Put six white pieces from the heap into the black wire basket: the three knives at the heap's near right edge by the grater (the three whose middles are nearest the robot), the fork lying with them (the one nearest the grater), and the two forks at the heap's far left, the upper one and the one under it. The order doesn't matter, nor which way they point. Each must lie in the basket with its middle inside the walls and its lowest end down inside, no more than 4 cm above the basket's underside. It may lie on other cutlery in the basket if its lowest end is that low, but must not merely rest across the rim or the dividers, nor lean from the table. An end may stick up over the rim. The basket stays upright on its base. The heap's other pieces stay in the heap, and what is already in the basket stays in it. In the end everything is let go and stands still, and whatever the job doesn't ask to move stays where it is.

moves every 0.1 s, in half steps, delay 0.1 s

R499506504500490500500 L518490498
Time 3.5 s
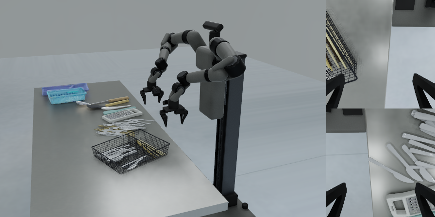C520 R484675746500600502405500467089e516586813 L515675658503600501593496536089e583587624

R500514506500482500500 L534478493
R496526516501468498484 L560464492
R491532524501458498484 L574454488
R489538530503450499479e514480503 L562460486e573424535
R491542531503446499488e509486499 L540466484
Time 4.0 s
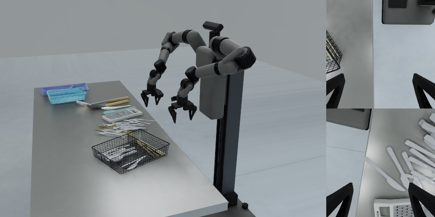C520 R483679746499600500416499446072e518585815 L527669658505600502593495535089e594578627

R485536524499444502480 L509476488
R483534517497444503487 L502490490
R489540524500446500481 L499498504
R488542528501446498488 L499500504
R491546518501454498486 L499500504e494484511
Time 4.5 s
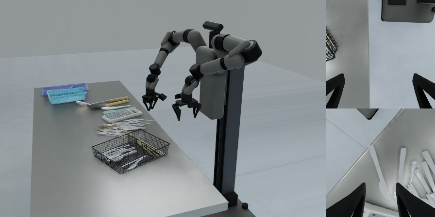C520 R481689754499600500457500410035e519584815 L532665656504600501593496537089e601571631

R495550509498462499493 L499500504e493482512
R501548503499478497500 L486490491
R502544501501494498500 L490494492
R499534496 L508508501
R499528496 L509506499
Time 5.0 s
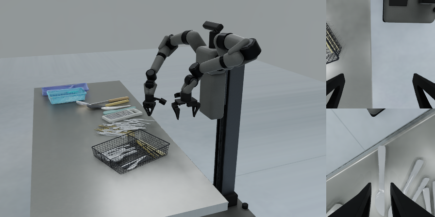C520 R480698756500600500477500403024e516589813 L531664656502600501593498536089e600569632

R496516499 Le494484511
R496508499 Le495486509
R494504498 L492496497
R494504500
R496504501 L508506503
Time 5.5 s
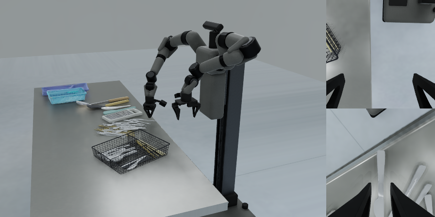C520 R480701756501600500478500402024e515591812 L531664656503600501593497536089e600567633

R496504501 L508504503
hold
hold
hold
hold
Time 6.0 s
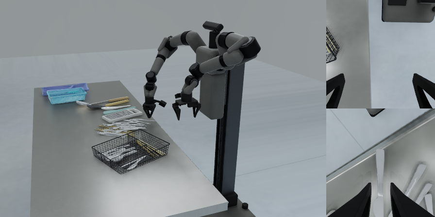C520 R480702756500600500478500403024e514592812 L532664656503600501593497536089e600567633

hold
hold
R500510500
R499518502
R502522501
R502520501
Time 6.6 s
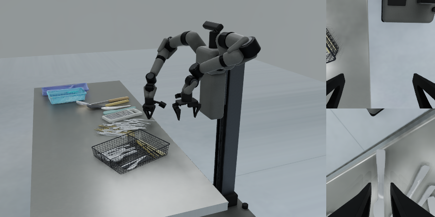C520 R479704756500600500478500403024e514593812 L532664657503600501593497536089e600567633

R501518498
R500518500
R501510498498500499476
R501504498500500500476
R503502499498500499488
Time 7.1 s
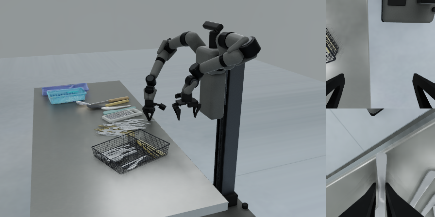C520 R479707756500600500478500403012e513595811 L532664657503600501593497536089e600567633

R504502499498500499492
R504502499498500499492
R504502499500500500492
R504498501
R505494504
R503478503
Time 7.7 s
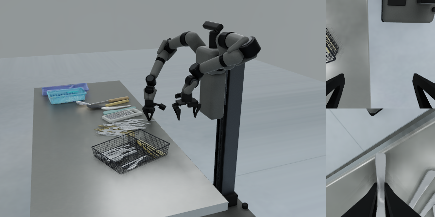C520 R479707756500600499477499403009e513595811 L532664657503600501593497536089e600567633

R502464501
R502446494
R504434489
R505444487
R505460491
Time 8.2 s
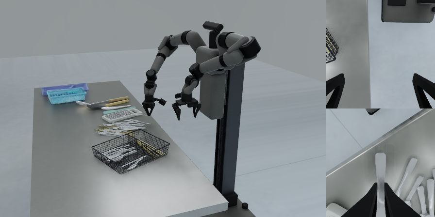C520 R479697754498600499478498403009e515590813 L532664657503600501593497536089e600567633

R508478496
R507490498
R508496503
R508498503
R508498503
R508498501
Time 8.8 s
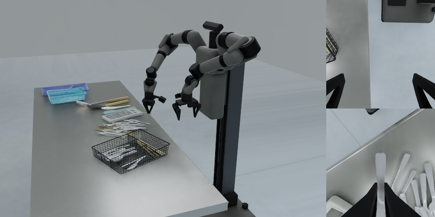C520 R479694753498600499478499403009e516587813 L532664657503600501593497536089e600567633

R506498502
R504498499
R504500501
hold
hold
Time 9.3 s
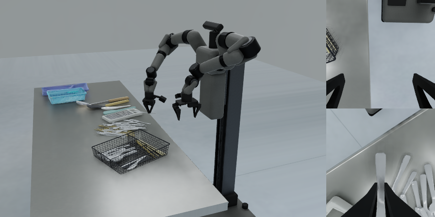C520 R479693753499600499478499403009e516587813 L532664657503600501593497536089e600567633

hold
R501496479500504500492
R502492458500508500492
R500484417497514501492
R502478388497516501492
R501474367497518501492
R498474357497520501492
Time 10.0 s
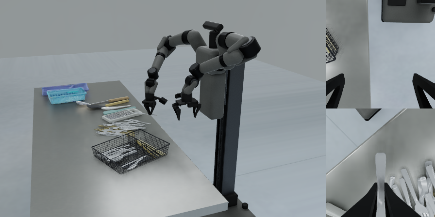C520 R481691738501600501466501406009e511592807 L532664657503600501593497536089e600567633

R502480354497520501492
R508486354497520501492
R505490355497522501492
R510494355496524499492
R510494353496522499492
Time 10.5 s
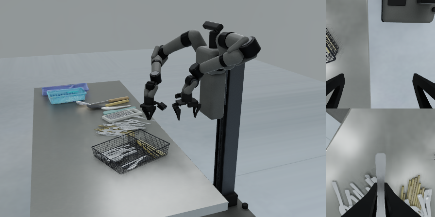C520 R481686704499600501448500415009e499604786 L532664657503600501593497536089e600567633

R510494353496522499492
R510494353497522501492
R509492350497522503492
R512490360496520501492
R511488370496518501492
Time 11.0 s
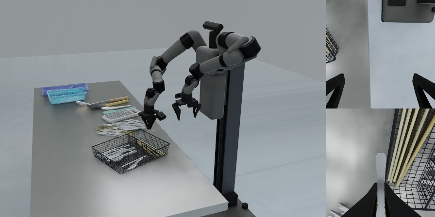C520 R482686670499600501432500427009e496614755 L532664657503600501593497536089e600567633

R509490405497514501492e526492403
R509492433497510501492e522488432
R502494465497506501492
R496496488
R494498498
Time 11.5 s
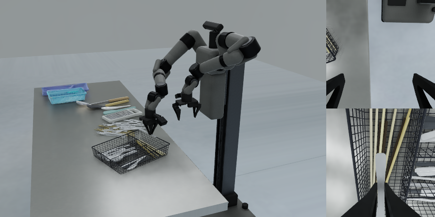C520 R485685653500600500426500432009e501614736 L532664657503600501593497536089e600567633

R494498500
R494498500
R494500500
R494500498
hold
hold
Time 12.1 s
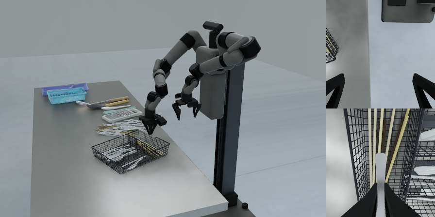C520 R484685653499600500426499433009e501614736 L532664657503600501593497536089e600567633

hold
hold
R499522497498502499492
R497544497
R503570499
R508580496
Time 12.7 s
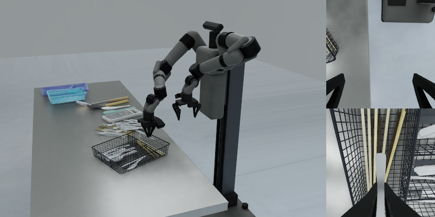C520 R482691653499600499424498435009e502616735 L532664657503600501593497536089e600567633

R512562496501498498515
R513540494501498498515
R507518492500496500513
R505502491
R502498494
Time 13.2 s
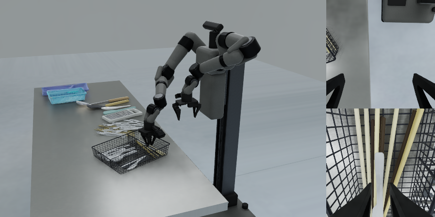C520 R483702653500600500423500436023e506622732 L532664657503600501593497536089e600567633

R501498496
R501498496
R501498496
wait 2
R503478499
R503458499
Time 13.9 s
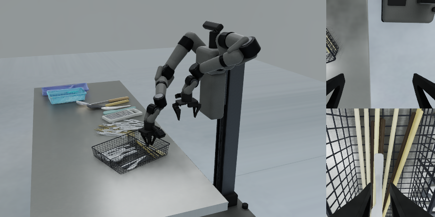C520 R483702653499600500424500435023e506622732 L532664657503600501593497536089e600567633

R494428521500498500500
R492414546
R476446597504496501500
R472482632504490499500
R470510655507490498500
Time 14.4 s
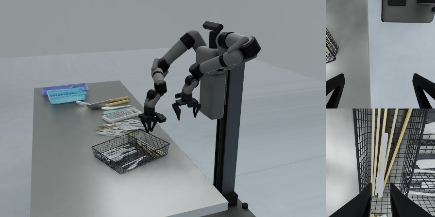C520 R482684661498600496429496430023e498613746 L532664657503600501593497536089e600567633

R468518659506490500500
R474514650503488499500
R476510644503488499500
R474516648504490499500
R479520648503490499500
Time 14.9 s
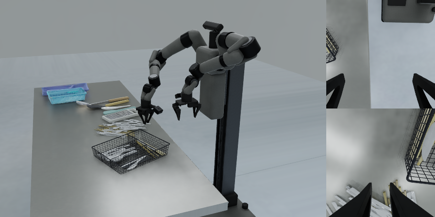C520 R476687696499600498439498421023e497607779 L532664657503600501593497536089e600567633

R479522646503490499500
R481522646503490499500
R484522645503488497500
R482520644503488499500
R483526624503492499500
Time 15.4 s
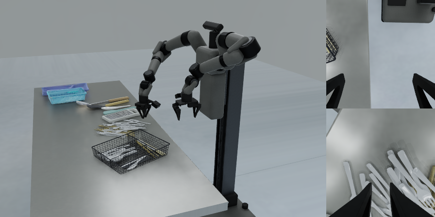C520 R472691730500600498450498414023e505597801 L532664657503600501593497536089e600567633

R484534609504494501500
R494538557
R507544522
R511540500
R510532495
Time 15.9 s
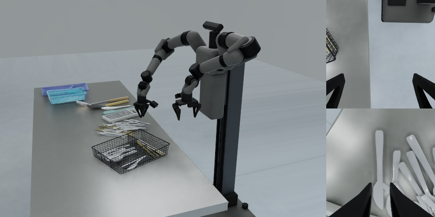C520 R467698747498600500453499412023e510594808 L532664657503600501593497536089e600567633

R506518500
R506510502
R503504503
R503504503
R505504504
R503504503
R503504503
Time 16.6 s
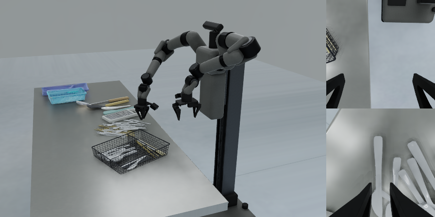C520 R468701746499600499453499412023e509597807 L532664657503600501593497536089e600567633

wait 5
R502508501
R502518501
R502524501
R503522499
R501518498
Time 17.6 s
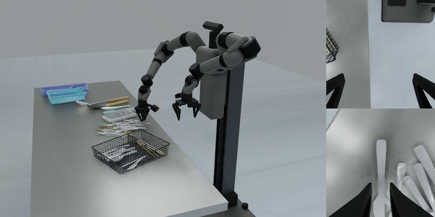C520 R469705747499600499453499412023e509598806 L532664657503600501593497536089e600567633

R498516499
R498510499500500500477
R498502499500500500477
R498498499498502499490
R501498498498500499492
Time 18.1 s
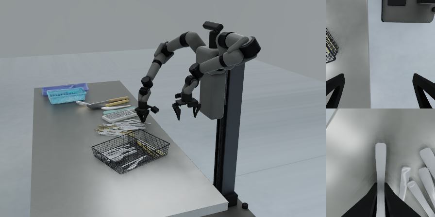C520 R469707748500600500453500412009e508600806 L532664657503600501593497536089e600567633

R501496498498500499492
R501496498500500500492
R502494501
R503490503
R501476504
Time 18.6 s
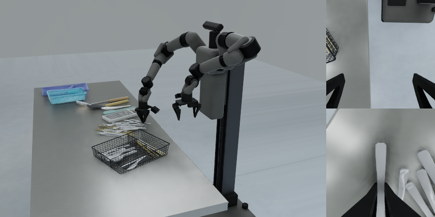C520 R470707747500600499454499411009e508600806 L532664657503600501593497536089e600567633

R499464504
R496442492
R499432485
R497442484
R498458489
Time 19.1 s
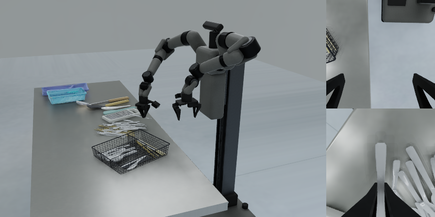C520 R471698746500600499454499411009e510594808 L532664657503600501593497536089e600567633

R499478497
R501490498
R499494502
R499496502
R499496502
R499496502
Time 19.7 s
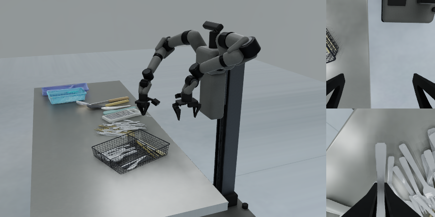C520 R470693744499600499454499411009e510592808 L532664657503600501593497536089e600567633

R499496502
hold
hold
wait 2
R501494479500502500492
R503490461500506500492
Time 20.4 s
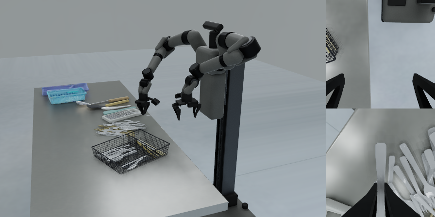C520 R470693745500600500453500412009e510592807 L532664657503600501593497536089e600567633

R509484421498506499492
R516478391498508499492
R518476368496510501492
R517474359496510501492
R517482359497510501492
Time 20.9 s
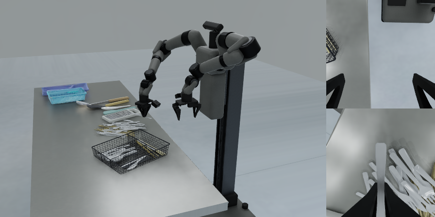C520 R473690727500600501445501417009e504596800 L532664657503600501593497536089e600567633

R519486358498512499492
R517490359498512499492
R517492357496512501492
R522494357496512501492
R523496359497512501492
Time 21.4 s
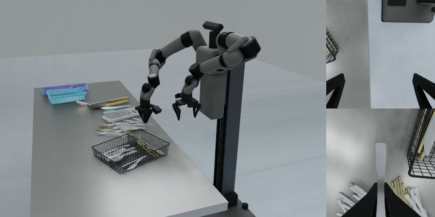C520 R476686691500600501433500426009e496607772 L532664657503600501593497536089e600567633

R522494357497510501492
R522494355497510501492
R521516378497510501492
R521538399496508501492
R516562444
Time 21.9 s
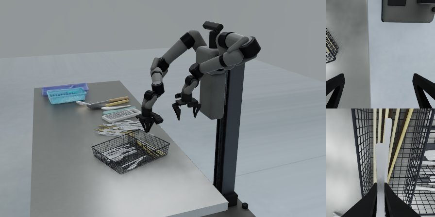C520 R480688660499600500425500434009e499614743 L532664657503600501593497536089e600567633

R506570477
R503556492498498499515
R502538494500498500515
R500514489497498501513
R501500485
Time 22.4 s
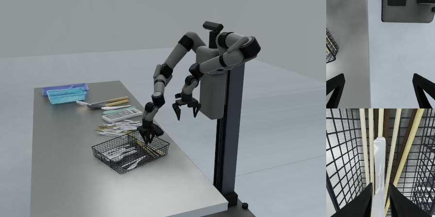C520 R481701657500600501424501435022e504621736 L532664657503600501593497536089e600567633

R499498491
R501498492
R500498494
R499498496
R499500496
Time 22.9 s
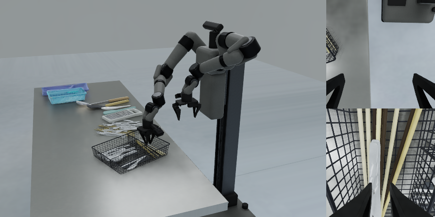C520 R481701656500600500424500435023e504621735 L532664657503600501593497536089e600567633

hold
hold
hold
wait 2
R499478502
R499456502
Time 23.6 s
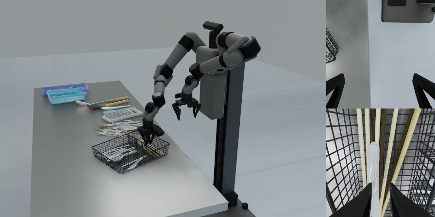C520 R481701655500600499424499434023e504621735 L532664657503600501593497536089e600567633

R489430524502494501500
R478416549503488499500
R457448595504480501500
R446484627504472501500
R439506646504470499500
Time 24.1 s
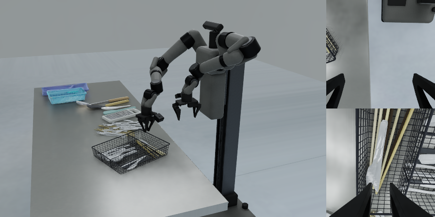C520 R478685664498600497436497424023e497612749 L532664657503600501593497536089e600567633

R438510648504470499500
R443508641504468499500
R446506633502468501500
R448508632500468500500
R447512636502470501500
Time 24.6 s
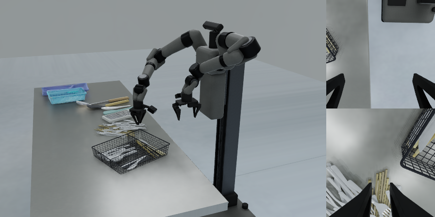C520 R466688694500600499460499408023e495605776 L532664657503600501593497536089e600567633

R445514635502470501500
R441514634502468501500
R444514633502468501500
R446516632502468501500
R458524610502474501500
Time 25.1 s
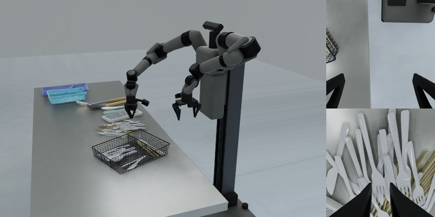C520 R452691729500600499495499400023e498599790 L532664657503600501593497536089e600567633

R469536593502480501500
R489542547501488498500
R500542511
R506532489
R506526489
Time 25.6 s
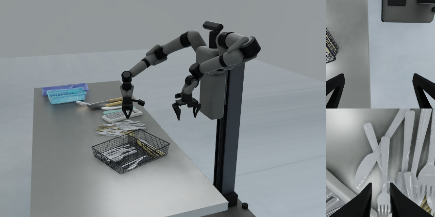C520 R446699745500600500507500400023e499603791 L532664657503600501593497536089e600567633

R500514500
R499504502
hold
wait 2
R497508501
R496520501
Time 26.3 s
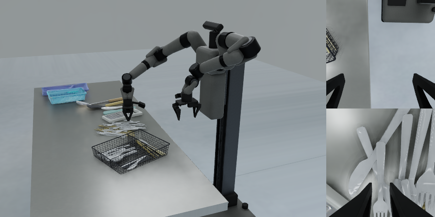C520 R446702744500600499507499400023e498605790 L532664657503600501593497536089e600567633

R500526500
R507526498
R503514497500502500478
R500506500500502500478
R497502501500502500491
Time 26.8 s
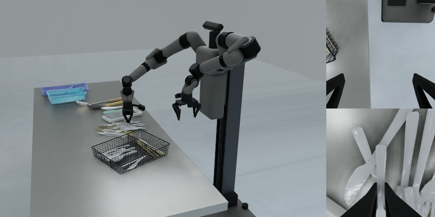C520 R446706744500600499507499400009e498607789 L532664657503600501593497536089e600567633

R500502500500502500493
R501502498500500500493
R503502499500500500493
R503486499
R502470501
R504450495
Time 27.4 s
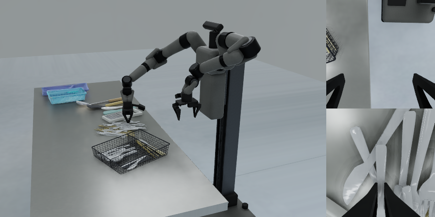C520 R446705744501600499507499400008e498607789 L532664657503600501593497536089e600567633

R498432493
R496440488
R497458490
R501482498
R503494503
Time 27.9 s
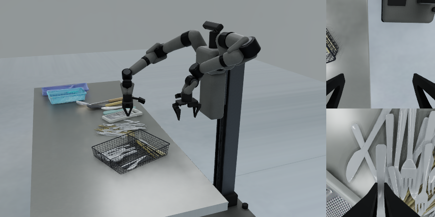C520 R446693740499600499507499400008e499600792 L532664657503600501593497536089e600567633

R502500505
R502500505
hold
hold
hold
hold
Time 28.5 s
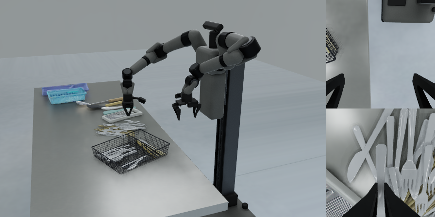C520 R447693741500600499506499400008e499599792 L532664657503600501593497536089e600567633

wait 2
R507496481500506500493
R514492462500512500493
R528482427500518500493
R533472403499526502493
R544470378497528501493
R545474374498530499493
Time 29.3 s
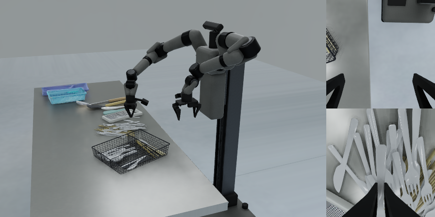C520 R453690727500600500487500401008e499599790 L532664657503600501593497536089e600567633

R550482373498532499493
R551484370497532501493
R554490368498532499493
R554492367498532499493
R557494365498532499493
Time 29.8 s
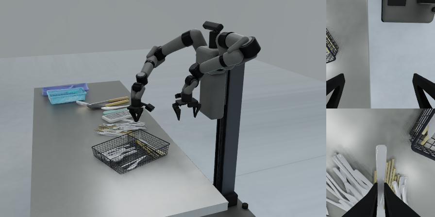C520 R463686700499600500459500409008e495602778 L532664657503600501593497536089e600567633

R561498365499530497493
R558498368498532499493
R557496365498532499493
R552514380497526501493
R547532394497522501493
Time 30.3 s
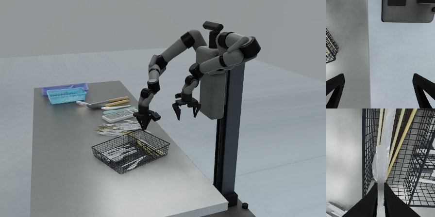C520 R477686666500600500430500429008e497611749 L532664657503600501593497536089e600567633

R527554435497512501493
R513568471
R500556494497500501514
R498540499500500500512
R496516494499498502510
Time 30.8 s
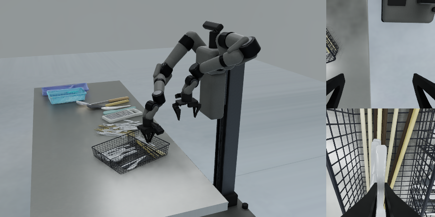C520 R482700656501600501424501436014e503620736 L532664657503600501593497536089e600567633

R498500489
R498494489
R497494490
R496496492
R495496492
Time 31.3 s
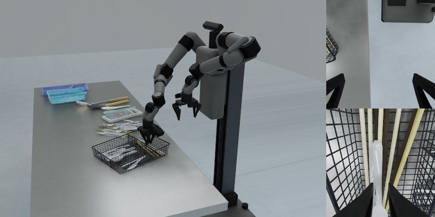C520 R482701656501600501424501435019e504621735 L532664657503600501593497536089e600567633

R498496493
R499498496
hold
hold
R498478499
R500458500
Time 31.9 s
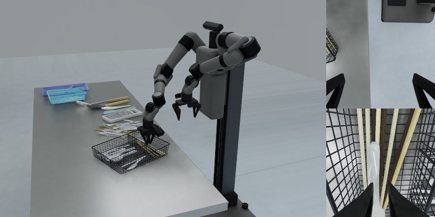C520 R481700655499600500425499434019e503620736 L532664657503600501593497536089e600567633

R493434525500498500500
R486422550
R469452599504496499500
R464484629504492499500
R461510650505490498500
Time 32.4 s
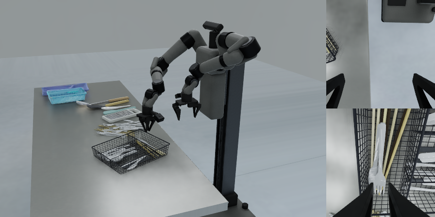C520 R479684664498600497429496430019e497612748 L532664657503600501593497536089e600567633

R463516650505490498500
R465516645504490499500
R467512639503488499500
R469516640503488499500
R468518642503490499500
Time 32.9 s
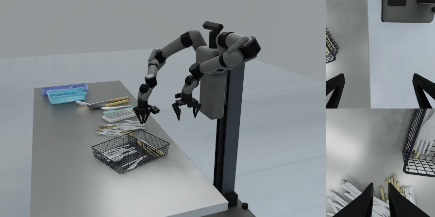C520 R472687694499600498438498422019e495607777 L532664657503600501593497536089e600567633

R471520640503490499500
R472520637503490499500
R474522637503490499500
R472522637503490499500
R475530616504492499500
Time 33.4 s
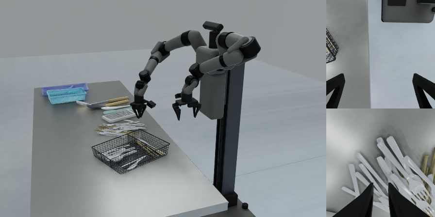C520 R464691729500600497450498414019e503597799 L532664657503600501593497536089e600567633

R479536594504494499500
R495542545
R503540516
R503532499
R503526497
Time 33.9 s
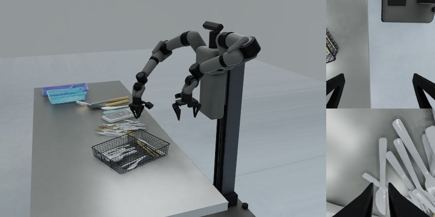C520 R461700745500600500453500412019e506597803 L532664657503600501593497536089e600567633

R500514500
R500504500
hold
hold
R497508501
R496518499
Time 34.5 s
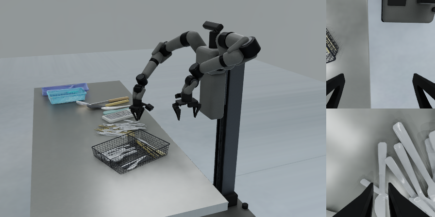C520 R461702744500600500453500412019e506599803 L532664657503600501593497536089e600567633

R498524499
R503524499
R502520501
R500516500
R500510500500500500481
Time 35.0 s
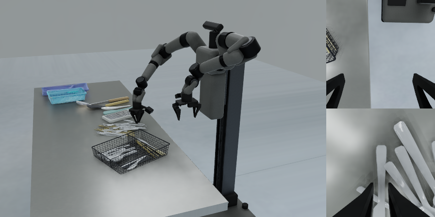C520 R461706744500600500453500412019e505602801 L532664657503600501593497536089e600567633

R501504498498500499481
R500502500498500499492
R499502502500500500492
R499502502500500500492
R501498504
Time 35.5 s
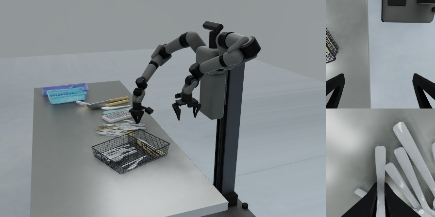C520 R461707744500600499453499412009e505602801 L532664657503600501593497536089e600567633

R502494505
R507494511
R508496518
R508482513
R508470507
R502448494
R502436488
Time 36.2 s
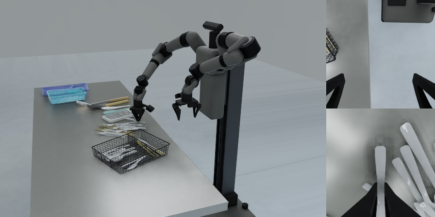C520 R462703745499600499454498411009e506599803 L532664657503600501593497536089e600567633

R505446487
R503462491
R506484502
R506496506
R505500508
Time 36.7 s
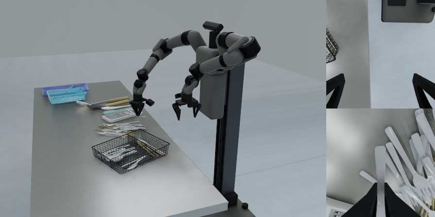C520 R462693742499600498455498411009e507594804 L532664657503600501593497536089e600567633

R504500506
R505500504
hold
hold
hold
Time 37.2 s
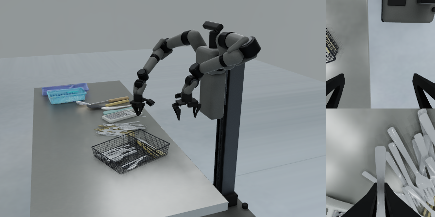C520 R462694743499600499454499411009e507594804 L532664657503600501593497536089e600567633

hold
R505496481500504500492
R507490462502506501492
R517482423500506500492
R523476394497508501492
R529476372497508501492
R530478368499510502492
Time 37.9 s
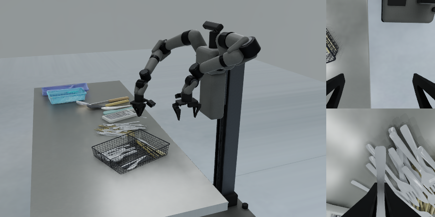C520 R465690729498600501446500416009e503596798 L532664657503600501593497536089e600567633

R532482363499510502492
R536486360497510501492
R533492361500510500492
R530494364499512502492
R529494360499512504492
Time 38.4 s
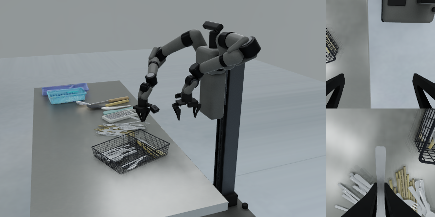C520 R472687700498600502436501423009e496604780 L532664657503600501593497536089e600567633

R532494358499510502492
R534494359497510501492
R534490359497512503492
R530510375497510501492
R529530389497508501492
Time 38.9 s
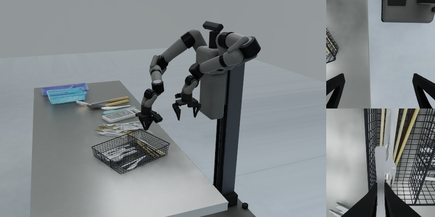C520 R478686669496600504427500432009e497611748 L532664657503600501593497536089e600567633

R521554435
R513566471
R503554491498500499514
R499538496500500500512
R500514489497498501510
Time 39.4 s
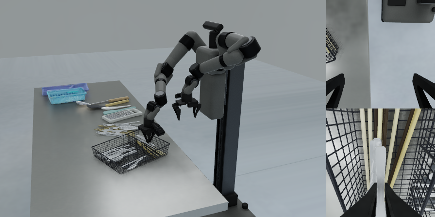C520 R481700656497600505424501436015e504619733 L532664657503600501593497536089e600567633

R504498484
R500496489
R499498491
R499498491
R499498491
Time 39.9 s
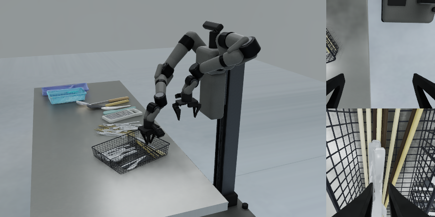C520 R481701656496600505424500435020e505619732 L532664657503600501593497536089e600567633

R500498494
hold
hold
hold
R498478499
R498458499
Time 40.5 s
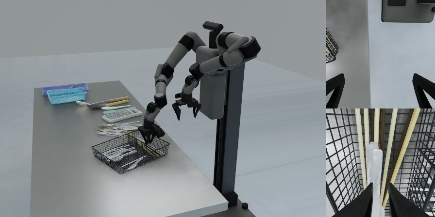C520 R482700655496600504424499435020e505619733 L532664657503600501593497536089e600567633

R476434519504494501500
R449422541505490504500
R411450570508482507500
R390482586510474508500
R382506598512474509500
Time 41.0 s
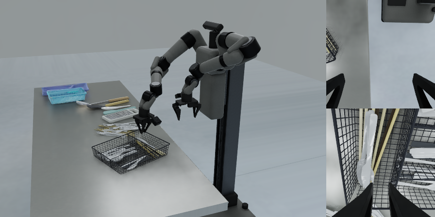C520 R471685660491600504435497424020e499610740 L532664657503600501593497536089e600567633

R382512598511474510500
R384512592509472512500
R382506587508472513500
R383512588508472513500
R388516587506472513500
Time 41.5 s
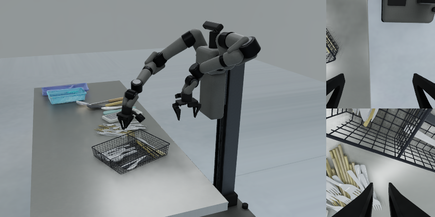C520 R444689682482598508458499409020e495606752 L532664657503600501593497536089e600567633

R402514577505476510500
R416512568503480510500
R442520543502486507500
R465526519501488503500
R492534499500492500500
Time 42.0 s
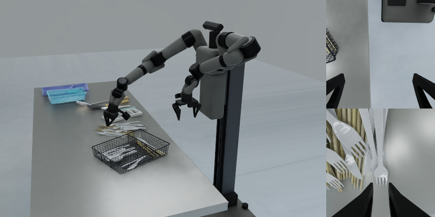C520 R421692699471595507475499403020e494605751 L532664657503600501593497536089e600567633

R508542495
R508536495
R504528499
R502514501
R504508499
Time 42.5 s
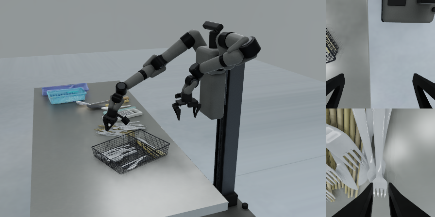C520 R420700699470595506478499402020e495609745 L532664657503600501593497536089e600567633

hold
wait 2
R504502501
R508504501
R504510501
R495514507
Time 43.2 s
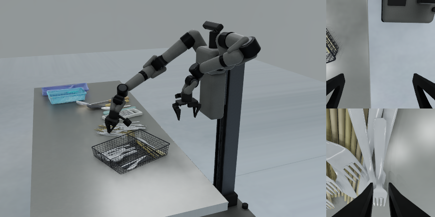C520 R423702698472596506479500402020e496610745 L532664657503600501593497536089e600567633

R494516504
R504522499
R510518495501500498481
R505508498501500498481
R500500500500500500493
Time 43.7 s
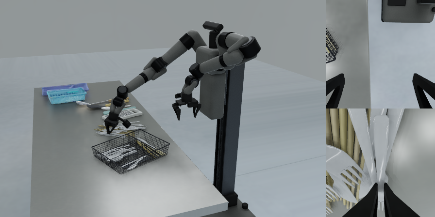C520 R421705699471595505478499402007e496612744 L532664657503600501593497536089e600567633

R501502503500500500494
R499502504500502500494
R499482502
R501466503
R500454500
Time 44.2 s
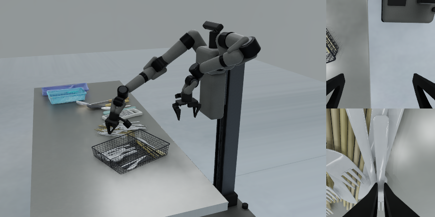C520 R423704698472596506479499402007e496611744 L532664657503600501593497536089e600567633

R493442502
R499446497
R503456497
R501476503
R498492506e497500514
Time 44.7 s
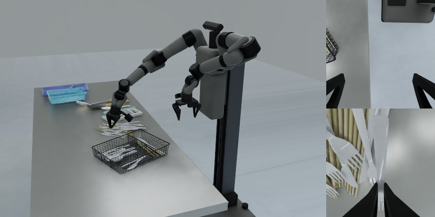C520 R425694696472596505479498402007e495604750 L532664657503600501593497536089e600567633

R497500508
R496498505
R498502506
R498500506
R499500504
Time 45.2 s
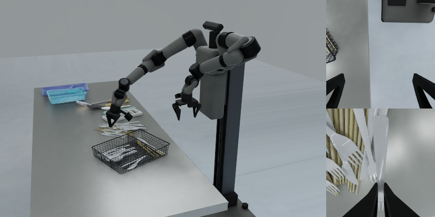C520 R425693696471596505478498402007e495603751 L532664657503600501593497536089e600567633

hold
hold
hold
R514494490502504501494
R529488479502510501494
R560480458499518497494
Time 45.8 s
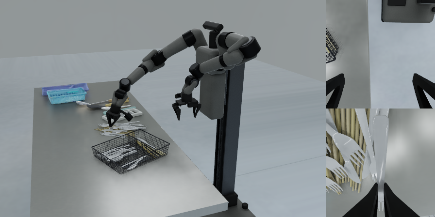C520 R426693696470595508475500403007e495603752 L532664657503600501593497536089e600567633

R573470444498524499494
R588468432499528502494
R597474426500532500494
R608482418499532497494
R611486415498532499494
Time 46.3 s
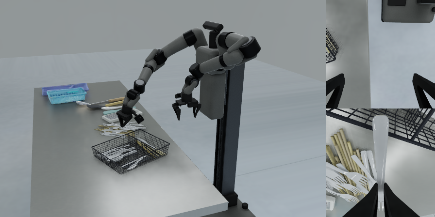C520 R446687683473595515450500413007e496603750 L532664657503600501593497536089e600567633

R613494415498530499494
R613496415499530497494
R606516423499528497494
R592530433501524498494
R557554459501512498494
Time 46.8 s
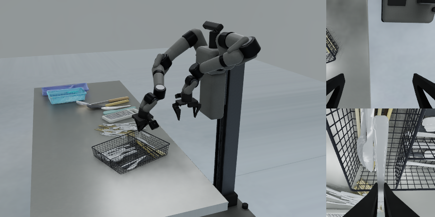C520 R471687664478595522427498432007e502607732 L532664657503600501593497536089e600567633

R526566480
R505556498500500500515
R504540501501498498515e514512486
R505516491498496499512e509498488
R509500488
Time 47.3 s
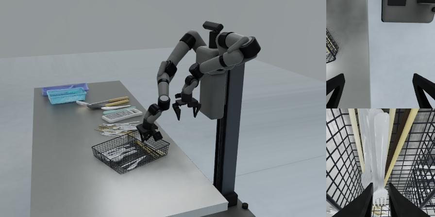C520 R475700662479595524424500436020e509614725 L532664657503600501593497536089e600567633

R503496491
R502498494
R504498495
R504498495
hold
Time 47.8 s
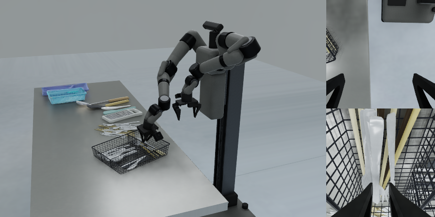C520 R476700661480595523424499435021e509613724 L532664657503600501593497536089e600567633

hold
hold
hold
R500480500
R497462501
R475438523500492500500
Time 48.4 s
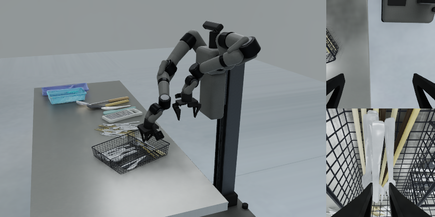C520 R477697660479595522426499433021e508612726 L532664657503600501593497536089e600567633

R453430547499484497500
R416456580497472497500
R395484598496464494500
R394508604496464494500
R405516600496468492500
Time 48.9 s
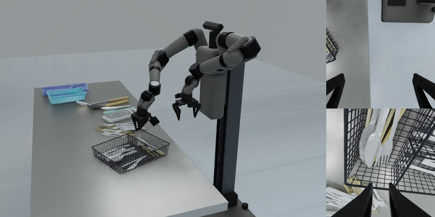C520 R464687672479597512447499415021e497602744 L532664657503600501593497536089e600567633

R418516585497468490500
R420514575496468492500
R422518574496470494500
R422520576498470495500
R436532564500476494500
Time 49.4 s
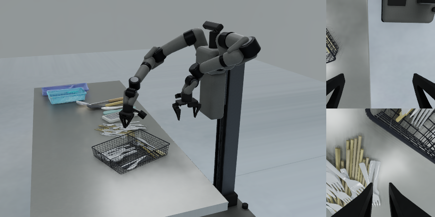C520 R448690688485599503475499403021e494600758 L532664657503600501593497536089e600567633

R454544551500480494500
R481546523501488496500
R502542501
R506532489
R501526496
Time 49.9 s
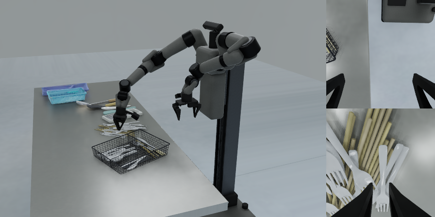C520 R437699699488599501489500401021e494605755 L532664657503600501593497536089e600567633

R496514505
R498508506
R496502505
R496502505
R496502505
R496502505
R498502506
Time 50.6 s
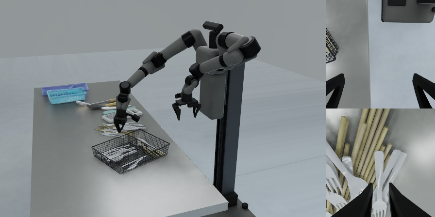C520 R438701698488599501490500401021e494607754 L532664657503600501593497536089e600567633

R499502504
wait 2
R499512504
R499520502
R502526501
R507522492
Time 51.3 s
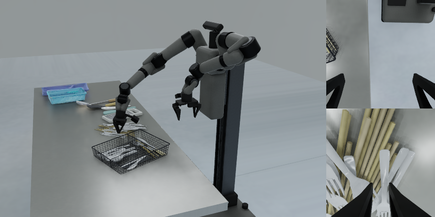C520 R436704700487599502488501401021e495608753 L532664657503600501593497536089e600567633

R505510491498498499480
R505502493498498499480
R503502499498498499492
R504504499498498499493
R505502498500498500493
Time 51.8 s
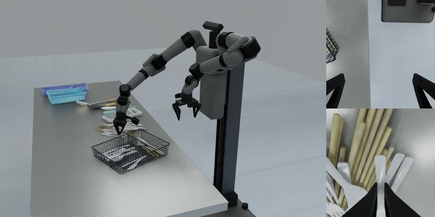C520 R437706699487599501489499401009e495609752 L532664657503600501593497536089e600567633

R504486499
R503470499
R503450497
R499432491
R500440489
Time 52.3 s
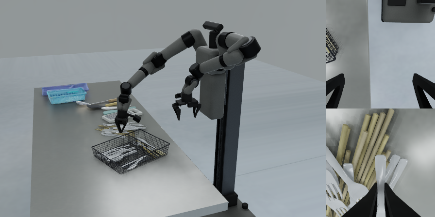C520 R439701698488599501491499400009e494607755 L532664657503600501593497536089e600567633

R502456494
R501480503
R499494504
hold
hold
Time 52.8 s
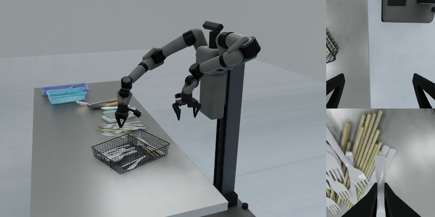C520 R440693696487599500491499400009e494602758 L532664657503600501593497536089e600567633

hold
hold
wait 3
R514492484500508500493
R530484468500514500493
R557472436500520500493
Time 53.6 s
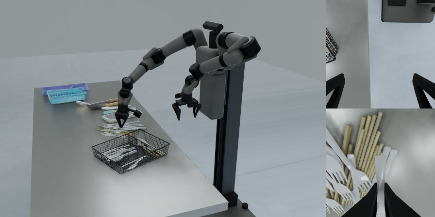C520 R441693695488599502485500401009e494601758 L532664657503600501593497536089e600567633

R574464414499528502493
R592468397499532504493
R601472390497534503493
R605482387497534501493
R605488385500534500493
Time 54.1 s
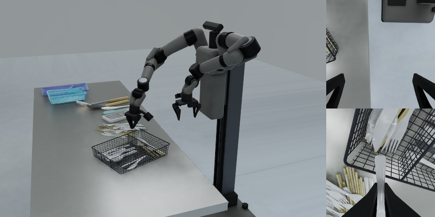C520 R460687675486599506455499411009e496601750 L532664657503600501593497536089e600567633

R606500387500532500493
R606514394498532499493
R573542428498520499493
R540566459498506499492
R510564489500502500514
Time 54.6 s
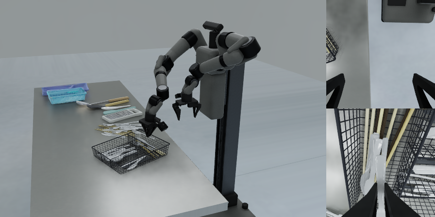C520 R482691653488599509433499426009e505608728 L532664657503600501593497536089e600567633

R501546496500500500510
R504518489497496501508
R506500483497494503500
R503494486
R502496490
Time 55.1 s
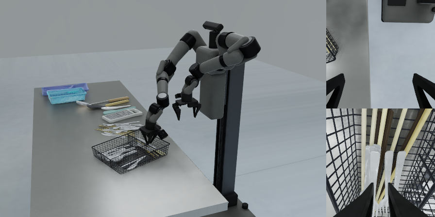C520 R482700654489599511431501427018e508613726 L532664657503600501593497536089e600567633

R499496491
R499496491
R500496494
R502498494
hold
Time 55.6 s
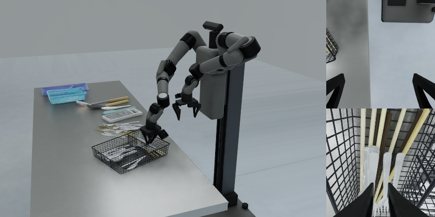C520 R482699653488599510432500426018e508613726 L532664657503600501593497536089e600567633

hold
hold
hold
R497482501
R500464500
R497432509501502498506
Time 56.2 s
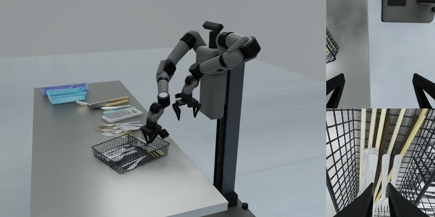C520 R482698652488599509433499425018e508613726 L532664657503600501593497536089e600567633

R494416521501504496506
R485420554499506497530
R484432581495506496528
R481450600498506493540
R475458599498508493529
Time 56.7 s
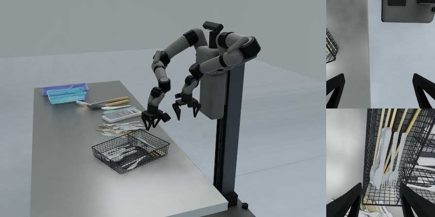C520 R484679661490599506436498423055e499602739 L532664657503600501593497536089e600567633

R482466574498508495527
R488476551497506497514
R494488523499504497506
R497494509
R499496502
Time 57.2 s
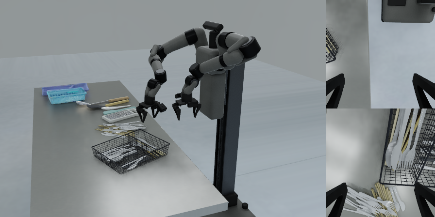C520 R481674674493600505434499425088e495596754 L532664657503600501593497536089e600567633

hold
hold
R499496502
hold
hold
hold
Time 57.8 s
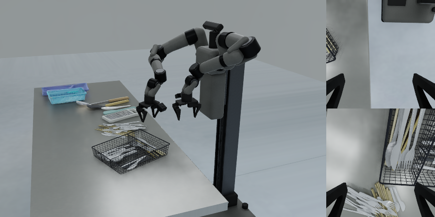C520 R481673674494600505433499425088e495596754 L532664657503600501593497536089e600567633

hold
hold
hold
hold
hold
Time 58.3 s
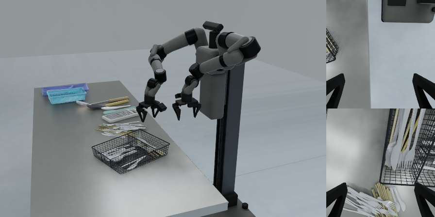C520 R481673674494600505433499426088e495596754 L532664657503600501593497536089e600567633

hold
hold
hold
hold
hold
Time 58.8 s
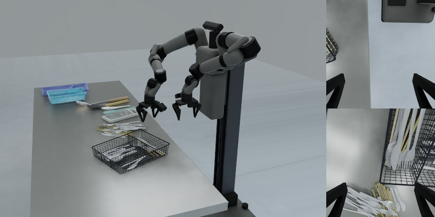C520 R481673674494600505433499426088e495596754 L532664657503600501593497536089e600567633

done
